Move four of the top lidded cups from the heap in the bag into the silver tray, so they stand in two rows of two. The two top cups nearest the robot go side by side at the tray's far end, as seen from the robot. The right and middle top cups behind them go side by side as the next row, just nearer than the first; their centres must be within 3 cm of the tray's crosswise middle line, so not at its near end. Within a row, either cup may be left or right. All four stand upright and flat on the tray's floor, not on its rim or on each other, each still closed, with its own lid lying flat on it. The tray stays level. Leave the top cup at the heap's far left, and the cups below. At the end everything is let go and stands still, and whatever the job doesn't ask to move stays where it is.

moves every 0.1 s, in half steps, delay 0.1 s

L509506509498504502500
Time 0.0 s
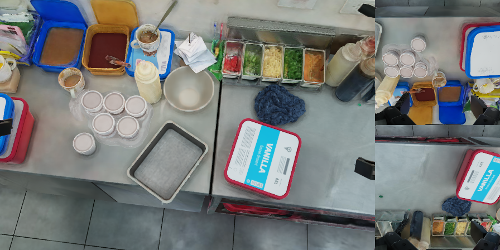C569 R608687301503588548401498510088 L389685325507587549401500513088

L532526530493512505500
L568558562487524510500
L603592586480536515500
L631626599474548519500
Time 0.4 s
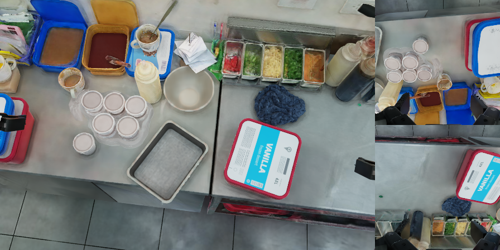C569 R608687301503588548401498510088 L399695334508591541403496526088

L649656597470554522500
L660682587468558520500
L660700569468558518500
L649708548470558516500
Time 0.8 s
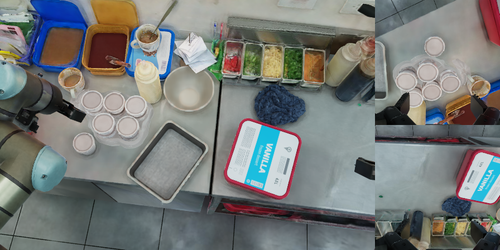C569 R608687301503588548401498510088 L427727350506598519420493559088

L630700524472554516500
L608678507475546513500
L580642498481534510500
L548590496489520505500
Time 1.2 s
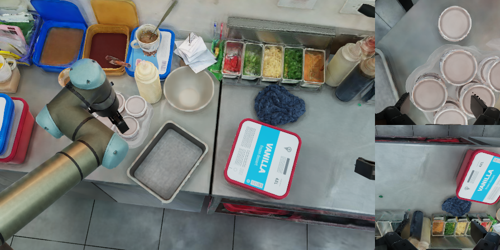C569 R608687301503588548401498510088 L448760353501600502441499581088

L522540497494510501500
L506508499
hold
hold
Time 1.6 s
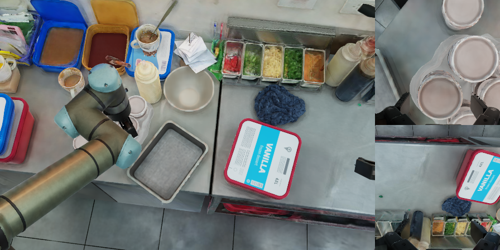C569 R608687301503588548401498510088 L450765353500600499445501584088

hold
L502512504
L506524503
L506528503
L504528500
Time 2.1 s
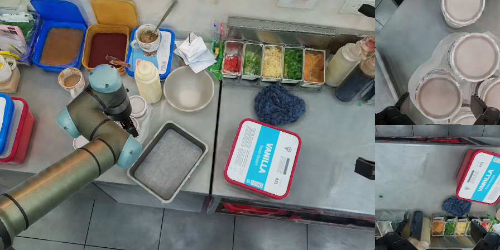C569 R608687301503588548401498510088 L451768353500600500445501584088

L502530500
L500528498
L500516498500500502460
L500504498500500502460
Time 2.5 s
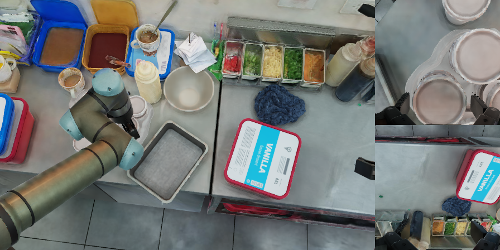C569 R608687301503588548401498510088 L451772353500600500445501584087

L502502500500500500460
L502502498500500500460
L502502498500500500460
L500502498500500500460
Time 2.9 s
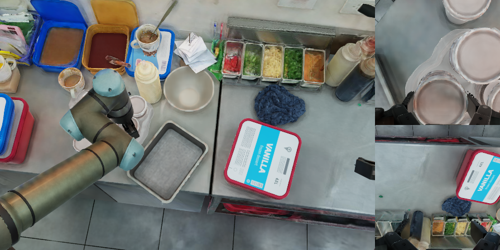C569 R608687301503588548401498510088 L451772353500600500445500583076

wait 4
L498476498
L498450498
L523424491500516500490
L550418484500532500490
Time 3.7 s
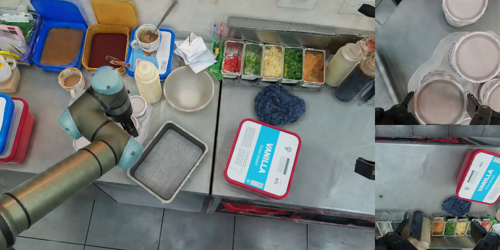C569 R608687301503588548401498510088 L452765353500600500446500584076

L544446484500528500490
L519476494500512500490
hold
hold
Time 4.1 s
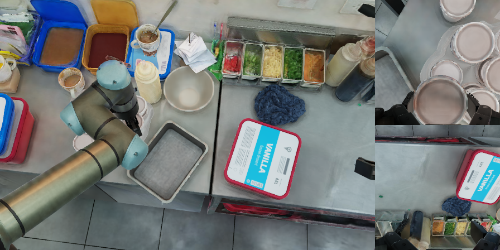C569 R608687301503588548401498510088 L457759351500600499457501590076

L559512487500516500490
L687538449500552500490
L798566397500582500490
L717552415500562500490
L640538428500540500490
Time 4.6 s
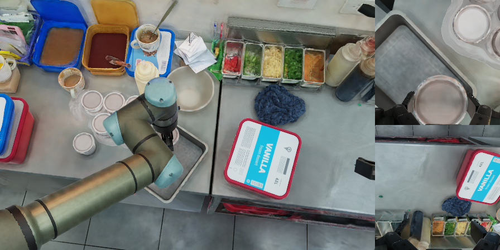C569 R608687301503588548401498510088 L497767337500600499494501600076

L553516471500516500490
L543512477500512500490
hold
hold
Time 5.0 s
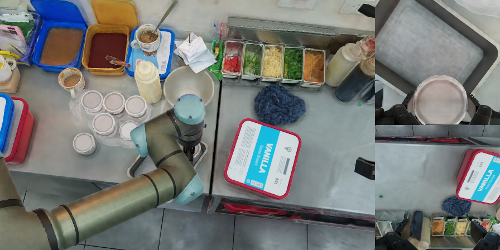C569 R608687301503588548401498510088 L503769334500600499501501600076

hold
L500512502
L500524502
L498534500
L498522500
L498522500
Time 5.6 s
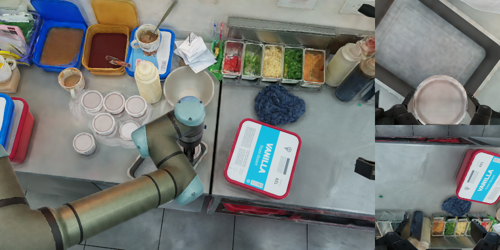C569 R608687301503588548401498510088 L503773334500600500501500600076

L498526500
L498534498
L498534498
L500530498
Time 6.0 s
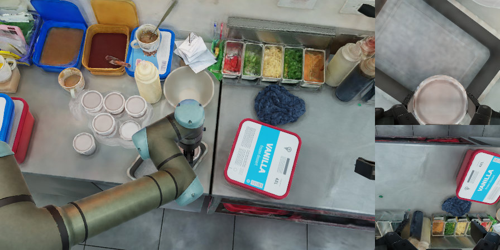C569 R608687301503588548401498510088 L503778334500600500501500600076

L500524500
L500518498
L498512498500500500514
L498506498500500500507
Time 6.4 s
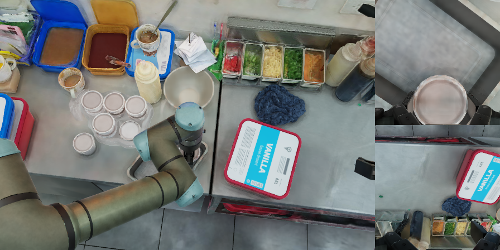C569 R608687301503588548401498510088 L503782334500600500501500600076

L500502498500500500507
hold
hold
hold
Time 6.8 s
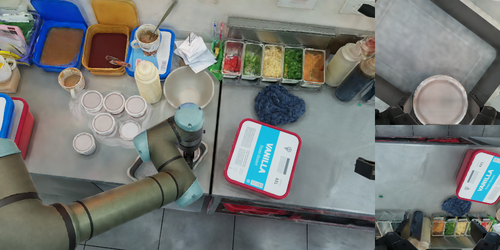C569 R608687301503588548401498510088 L503782334500600500501500600082

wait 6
L500472500
L500442500
L475410509500484500506
L448402518502468500506
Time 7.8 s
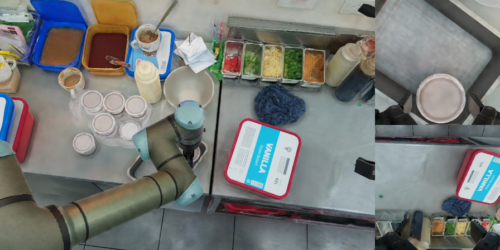C569 R608687301503588548401498510088 L502774334499600499499501600083

L454434518502472500505
L479472509502488500500
L498500502
hold
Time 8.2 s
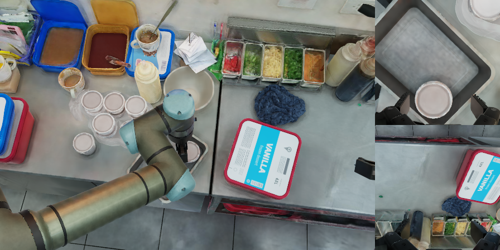C569 R608687301503588548401498510088 L496766336500600500487500599088

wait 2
L481498512500492500500
L436498536500472500500
L371496566500444500500
L315494583500420498500
L278494581500406498500
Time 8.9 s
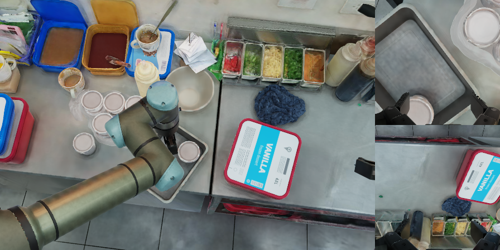C569 R608687301503588548401498510088 L477766346499600500459500591088

L266496567500402498500
L282496545500410500500
L322498524500426500500
L384498510500450500500
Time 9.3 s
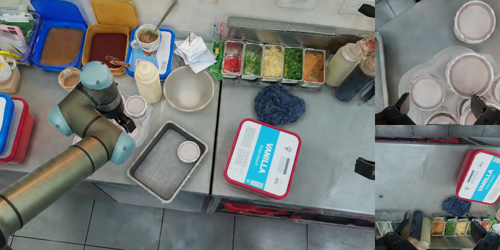C569 R608687301503588548401498510088 L437766355500600499415500553088

L448498504502478500500
L488498501
hold
hold
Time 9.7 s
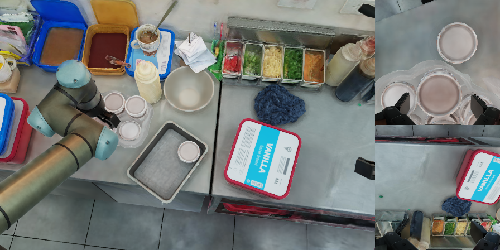C569 R608687301503588548401498510088 L430766356500600500411500545088

hold
L500510500
L500524500
L500528500
L500530498
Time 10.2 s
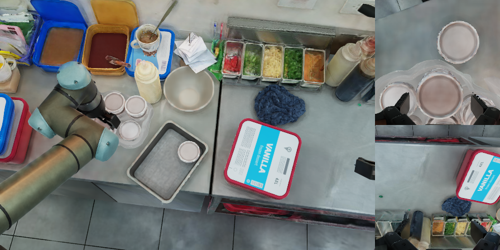C569 R608687301503588548401498510088 L431768356500600500411500545088

L500530498
L500526498
L500514500498500500460
L500506500498500500460
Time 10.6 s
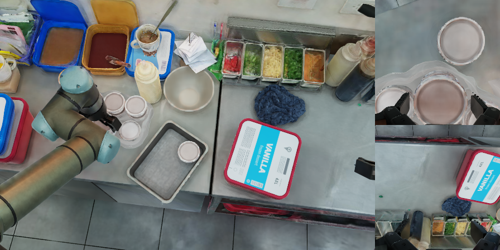C569 R608687301503588548401498510088 L430772356500600500411500545088

L500502500498500500460
L500502500500498500460
L500502500500498500460
L500502500500500500460
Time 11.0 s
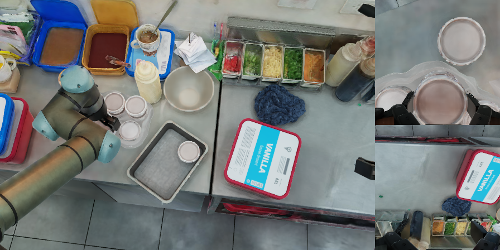C569 R608687301503588548401498510088 L431772356500600500410500544076

hold
hold
hold
hold
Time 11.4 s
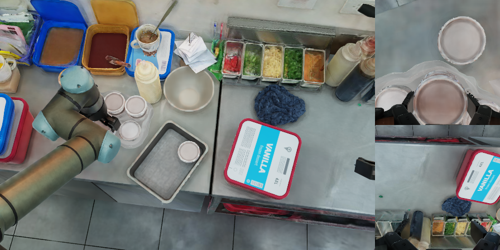C569 R608687301503588548401498510088 L431772356500600500411500545076

L498476500
L498450500
L500428502
L500426502
L526424497502482500490
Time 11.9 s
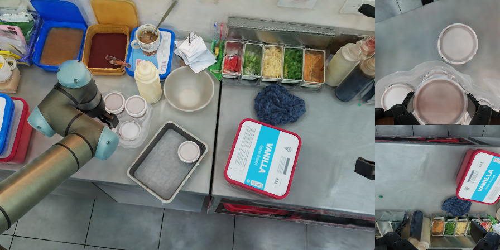C569 R608687301503588548401498510088 L430763355500600499411500545076

L552418494502466500490
L546446494502472500490
L520474500500490500490
hold
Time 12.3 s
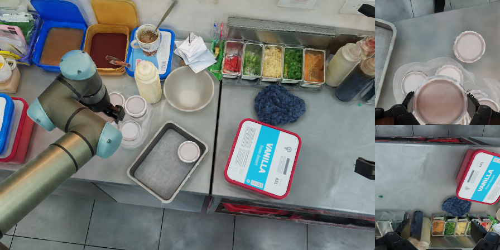C569 R608687301503588548401498510088 L437753355500600500405500532076

hold
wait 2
L504500502500498498490
L518506502500492498490
L540512501500484500490
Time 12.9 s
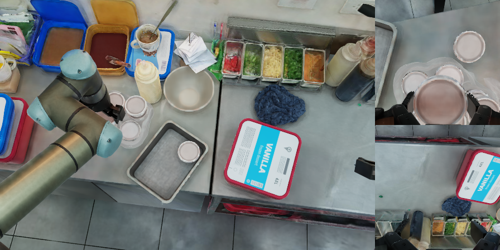C569 R608687301503588548401498510088 L438753355500600499405500531076

L563518500500476500490
L578522498502470500490
L590528495502466500490
L601532490500462500490
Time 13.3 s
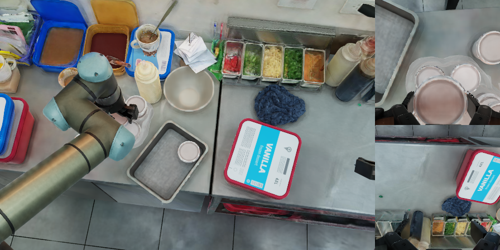C569 R608687301503588548401498510088 L451757354500600500401500513076

L605534485500460500490
L606536481500458500490
L604536477500460500490
L598534476500462500490
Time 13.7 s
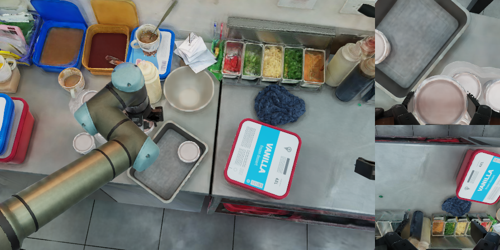C569 R608687301503588548401498510088 L470763351500600500401500487076

L588532475500466500490
L574526475500472500490
L556520481500480500490
L535512488500488500490
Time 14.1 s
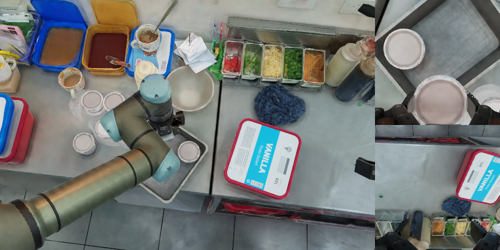C569 R608687301503588548401498510088 L484768347500600499405500469076

L516506496500494500490
L504502500
hold
hold
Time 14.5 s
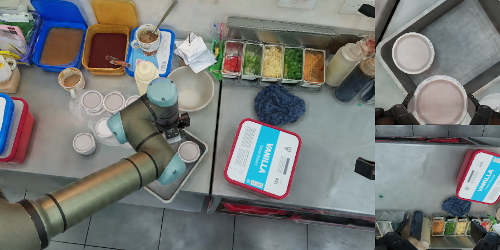C569 R608687301503588548401498510088 L486769346500600499406500466076

hold
L502512500
L502524500
L500534498
L500522498
L500522498
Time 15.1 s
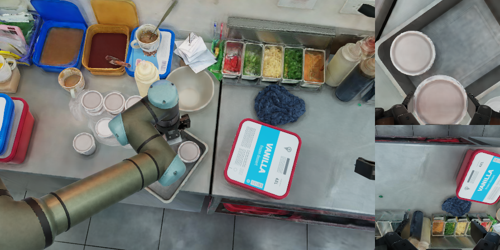C569 R608687301503588548401498510088 L486774346500600500406500466076

L500524498
L498534498
L498534498
L498532498
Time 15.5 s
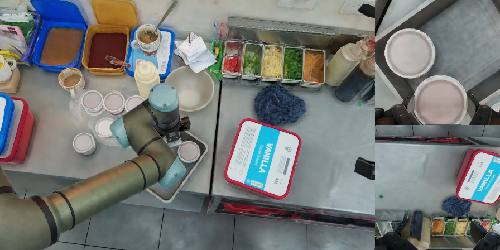C569 R608687301503588548401498510088 L486778346500600500406500466076

L500524500
L500518500
L500510500500500500514
L498504498500500500507
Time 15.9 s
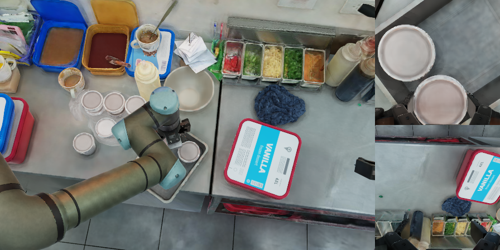C569 R608687301503588548401498510088 L487782346500600500406500466076

L498502498500500500507
hold
hold
hold
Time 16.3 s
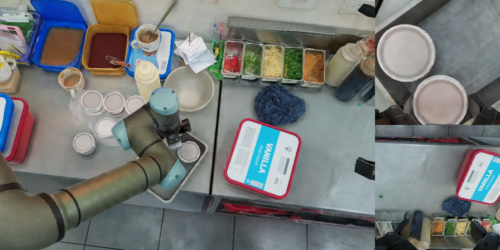C569 R608687301503588548401498510088 L486782346500600500406500466083

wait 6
L500470500
L500442500
L478412515500516500506
L453406530500532500506
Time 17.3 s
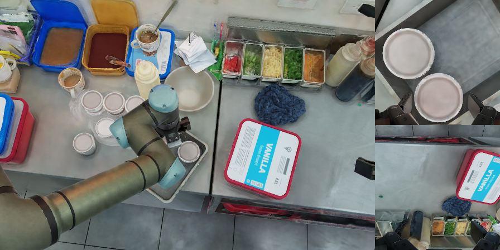C569 R608687301503588548401498510088 L486774346500600500405500468083

L457436527500528500505
L483474512500510500500
hold
hold
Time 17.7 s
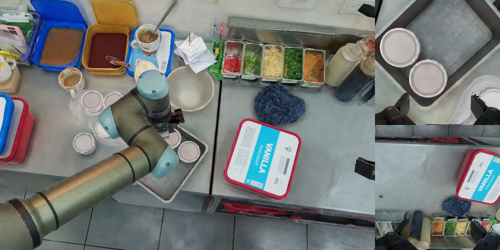C569 R608687301503588548401498510088 L480766349500600500402500479088

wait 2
L498500500500502500500
L494500503500506500500
L489500507500512500500
L484500514500518500500
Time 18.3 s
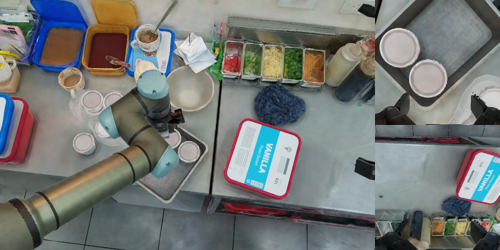C569 R608687301503588548401498510088 L480766350500600500401500483088

L478500519500522500500
L474500521500528500500
L469500524500532500500
L467500526500536500500
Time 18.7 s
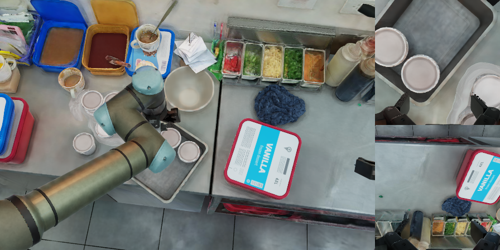C569 R608687301503588548401498510088 L476766353500600500400500500088

L463500529500540500500
L459500529500544500500
L456500532500546500500
L454500532500546500500
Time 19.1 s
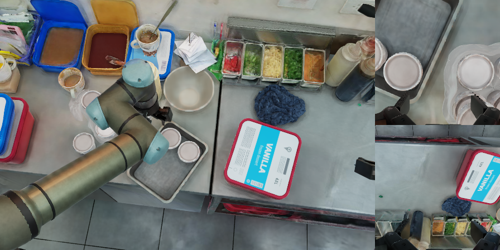C569 R608687301503588548401498510088 L469766359500600500404500527088

L452500532500548500500
L449500530500550500500
L449500530500552500500
L449500530500550500500
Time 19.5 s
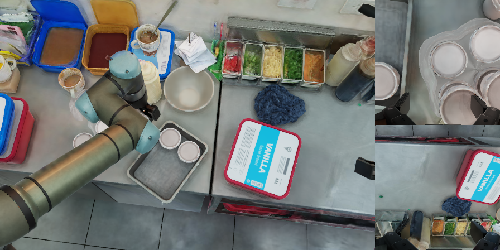C569 R608687301503588548401498510088 L460766364500600500417500556088

L449500530500550500500
L449500528500548500500
L451500526500548500500
L453500524500544500500
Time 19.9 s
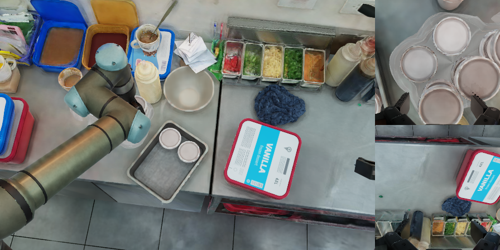C569 R608687301503588548401498510088 L451766370500600500439500579088

L454500522500542500500
L456500519498538500500
L460500517498536500500
L465500514500532500500
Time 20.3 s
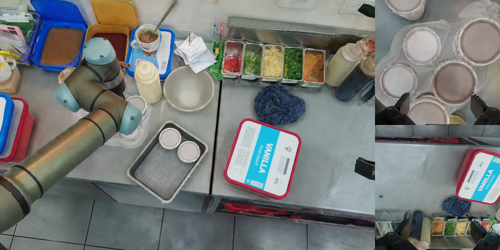C569 R608687301503588548401498510088 L443765373500600499461500592088

L471500512500528500500
L475500511500522500500
L479498509500516500500
L487500506500508500500
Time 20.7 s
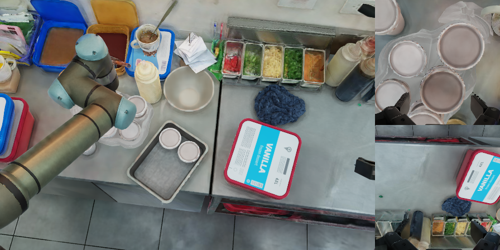C569 R608687301503588548401498510088 L439765375500600500475500597088

L494500503
hold
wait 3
L498512500
L498524500
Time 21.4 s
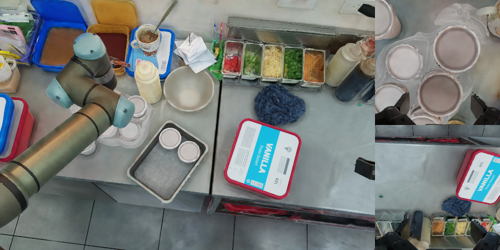C569 R608687301503588548401498510088 L438766375500600500477500597088

L498528500
L498528500
L498530500
L498526498
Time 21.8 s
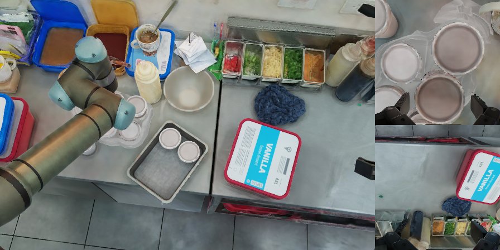C569 R608687301503588548401498510088 L438771376500600500477500597088

L500514498500500500460
L500504500500500500460
L500500500500500500460
L500500500500500500460
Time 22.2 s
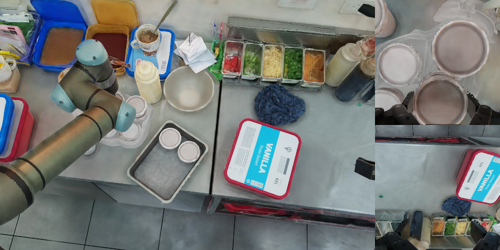C569 R608687301503588548401498510088 L438773375500600500477500597076

L500500500500500500460
L500500500500500500460
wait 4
L500476500
L500450500
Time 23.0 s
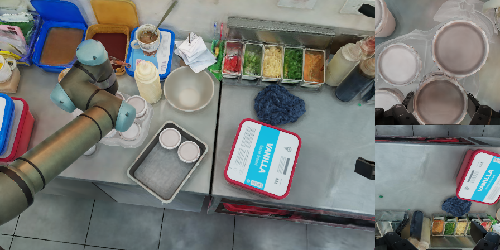C569 R608687301503588548401498510088 L438772375500600499477501597076

L500428500
L500426500
L516422480502508500490
L533418460502514500490
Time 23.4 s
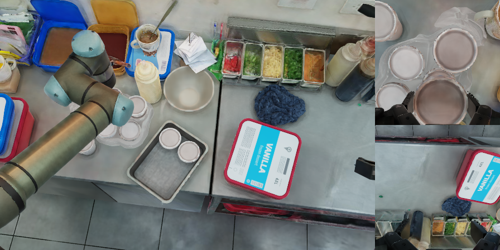C569 R608687301503588548401498510088 L438759375500600499477501597076

L530444464502512500490
L512478484
hold
hold
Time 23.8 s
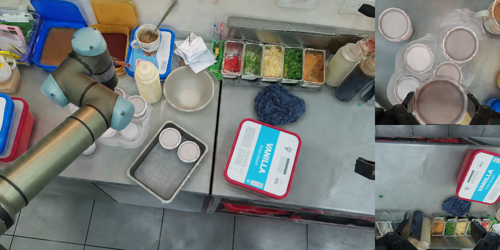C569 R608687301503588548401498510088 L442752370500600500482500598076

L526510479500504500490
L587534423500512500490
L649562349500520500490
L669578296500526500490
L640576294500524500490
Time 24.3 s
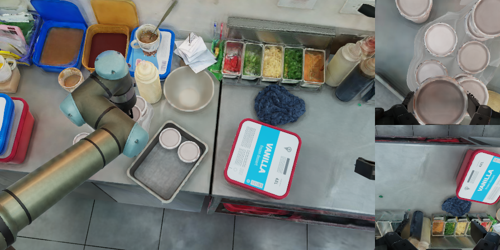C569 R608687301503588548401498510088 L463762348499600500493500600076

L588554348500518498490
L537524427500508498490
L510504481
hold
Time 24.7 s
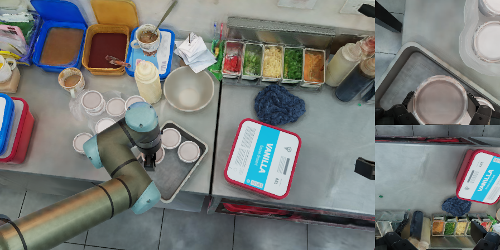C569 R608687301503588548401498510088 L474769329500600500501500600076

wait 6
L500512500
L498524500
L498534500
L498522500
L500522502
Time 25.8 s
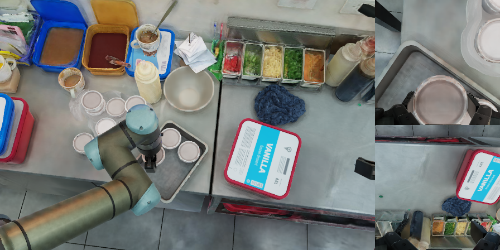C569 R608687301503588548401498510088 L474773328500600500501500600076

L500526502
L498536500
L498536500
L498532500
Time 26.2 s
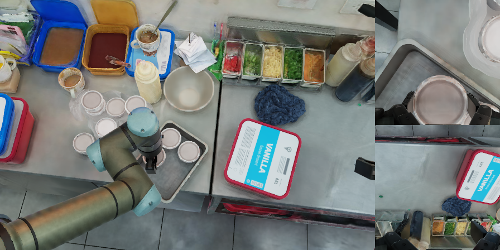C569 R608687301503588548401498510088 L474778328500600500501500600076

L500526502
L498518500
L498512500500500500514
L498506500500500500507
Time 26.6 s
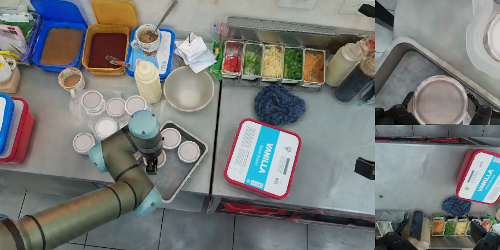C569 R608687301503588548401498510088 L474782328500600500501500600076

L500504500500500500507
L500502500
hold
hold
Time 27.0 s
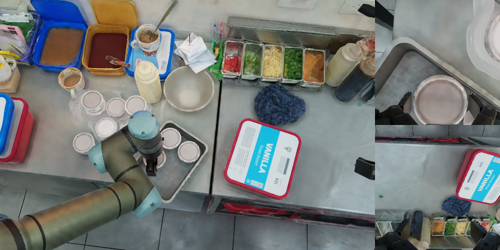C569 R608687301503588548401498510088 L474782328500600500501500600082

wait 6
L500472502
L500444502
L491412527502484498506
L480404553503468494506
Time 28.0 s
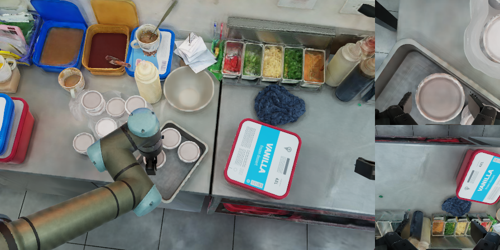C569 R608687301503588548401498510088 L474774329500600500499500600083

L482434547503472494505
L492470521502490496500
hold
hold
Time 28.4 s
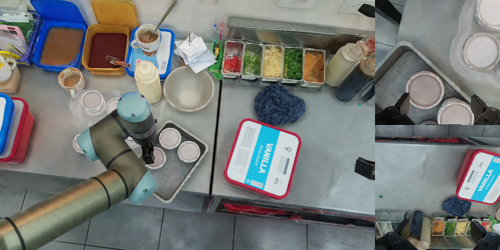C569 R608687301503588548401498510088 L472766335503600501487499599088

hold
hold
L496498517502490498500
L487498560503466494500
L472498614506436487500
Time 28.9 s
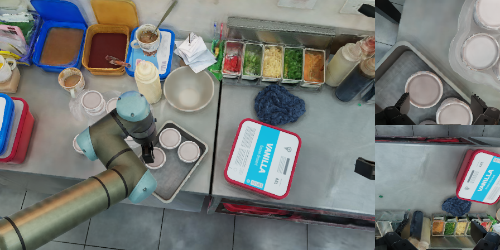C569 R608687301503588548401498510088 L471766339504600502480499598088

L452500655508416483500
L435500663510412481500
L431500645508422483500
L448500599505446487500
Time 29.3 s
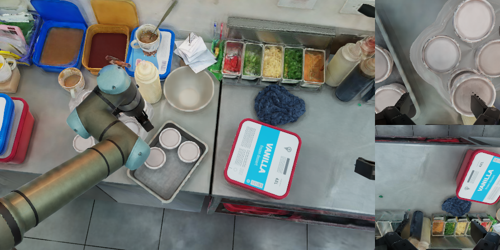C569 R608687301503588548401498510088 L460765367512598513433499574088

L475502545501474494500
L493502511500494498500
hold
hold
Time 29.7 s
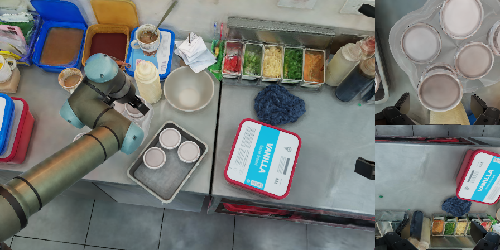C569 R608687301503588548401498510088 L457765373513598515425500567088

hold
hold
L500514500
L500526502
L500528502
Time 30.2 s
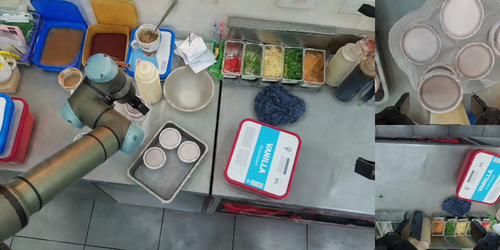C569 R608687301503588548401498510088 L457767373513598514425500567088

L498528500
L498530498
L500526500
L500514500500500500460
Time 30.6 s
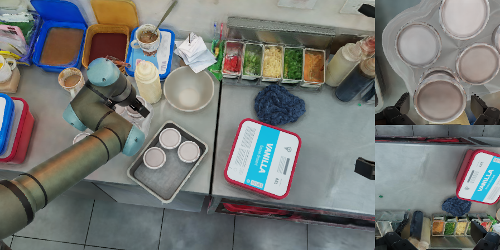C569 R608687301503588548401498510088 L457772373513598514425500567088

L500504500500500500460
L500500500500500500460
L500500500500500500460
L500500500500500500460
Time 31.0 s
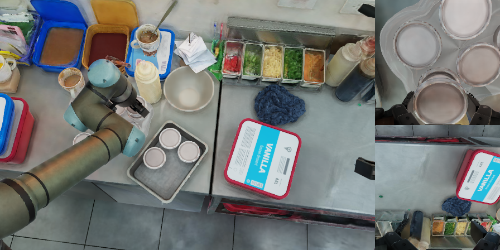C569 R608687301503588548401498510088 L457773373513598514425500567076

L500500500500500500460
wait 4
L500474500
L500448500
L515422478502516500490
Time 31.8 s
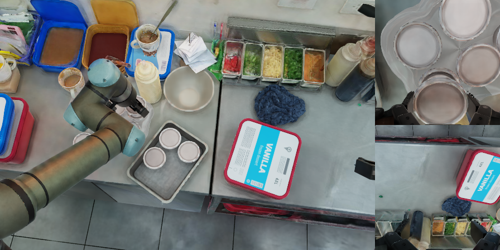C569 R608687301503588548401498510088 L457769373513598514425500567076

L529418456502532500490
L527446460500528500490
L510476483500510500490
L502498500
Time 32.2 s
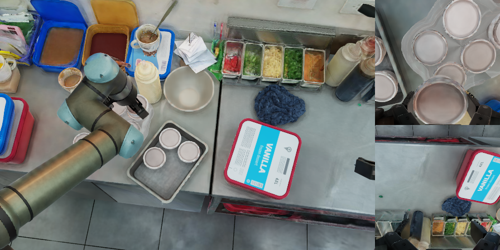C569 R608687301503588548401498510088 L461759367515598512435500576076

hold
hold
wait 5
L525504473500514500490
L585520403500544500490
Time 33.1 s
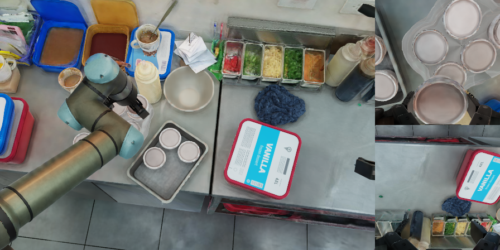C569 R608687301503588548401498510088 L461759366515598513436500577076

L644540313500580500490
L661552253500600500490
L631548252500596500490
L579534319500570500490
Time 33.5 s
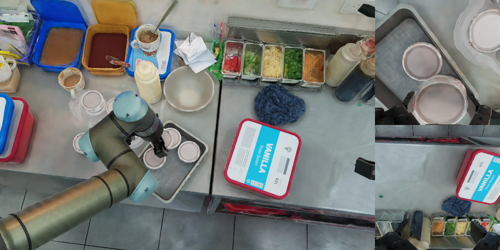C569 R608687301503588548401498510088 L487767327519598503486500599076

L532516415500532500490
L508504481498508500490
hold
hold
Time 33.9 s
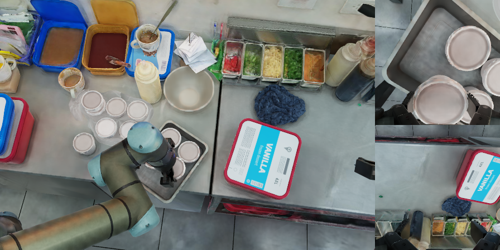C569 R608687301503588548401498510088 L492769317519598500501500600076

hold
hold
L498512500
L498524500
L498534500
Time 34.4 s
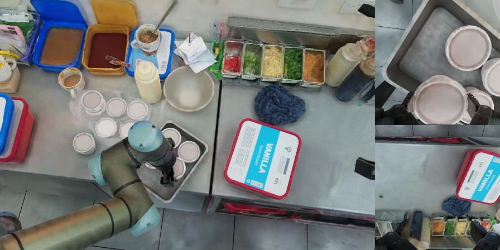C569 R608687301503588548401498510088 L491771317519598499501500600076

L500534500
L500534500
L500534500
L498534498
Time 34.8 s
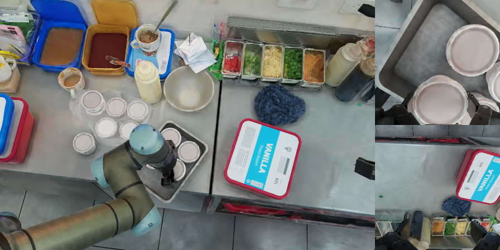C569 R608687301503588548401498510088 L492777317519598499501500600076

L498532498
L498524498
L500518500
L500510500500500500514
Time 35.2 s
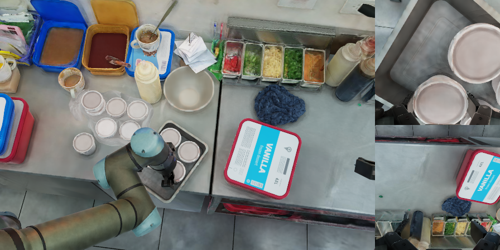C569 R608687301503588548401498510088 L491781317519598499501500600076

L500506500500500500507
L500502498500500500507
L498500498
L498500498
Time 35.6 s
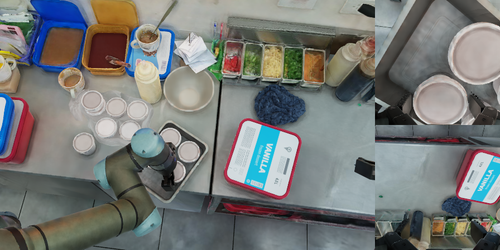C569 R608687301503588548401498510088 L491782317519598499501500600082

L500500500
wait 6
L500472500
L500444500
L500412500502500498506
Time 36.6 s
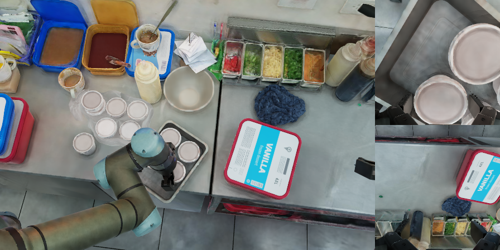C569 R608687301503588548401498510088 L491778317519598499501501600083

L500404500502500498506
L500434500500500498505
L502472500
hold
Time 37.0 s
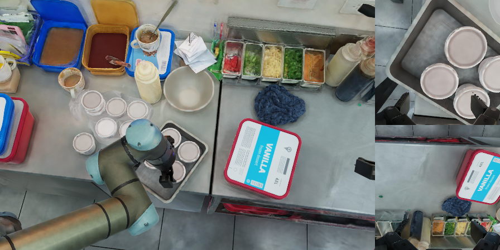C569 R608687301503588548401498510088 L491766317520598499501501600088

hold
hold
L498484500
L489442495
L474392489
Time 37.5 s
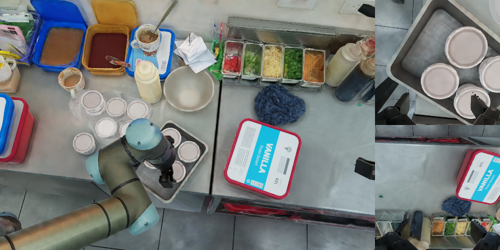C569 R608687301503588548401498510088 L491763316520598499501501600088

L462360483
L457366479
L466404482
L483456490
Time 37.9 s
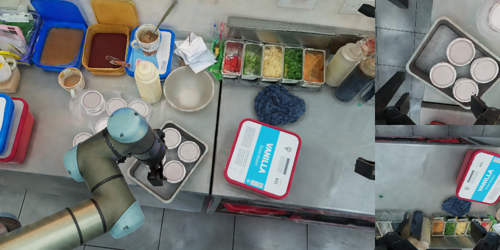C569 R608687301503588548401498510088 L484740313520598499501501600088

L496488498
hold
hold
hold
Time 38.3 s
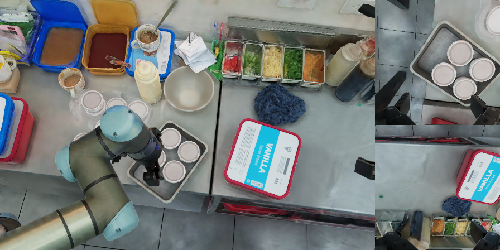C569 R608687301503588548401498510088 L484738313520598499501501600088

hold
hold
hold
hold
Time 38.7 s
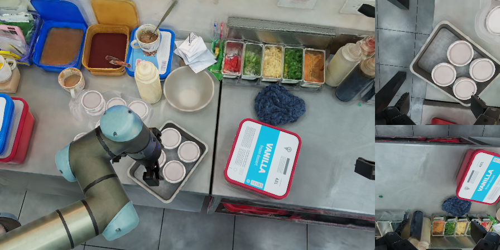C569 R608687301503588548401498510088 L483738313520598499501501600088

hold
hold
hold
hold
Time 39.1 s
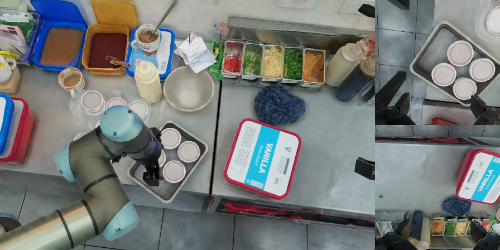C569 R608687301503588548401498510088 L483738313520598499501501600088

hold
hold
hold
hold
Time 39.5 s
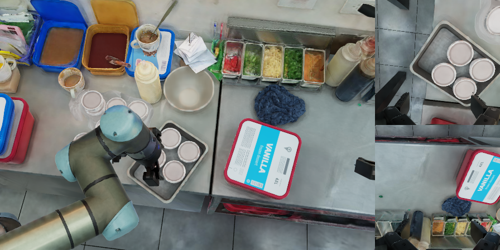C569 R608687301503588548401498510088 L483738313520598499501501600088

done
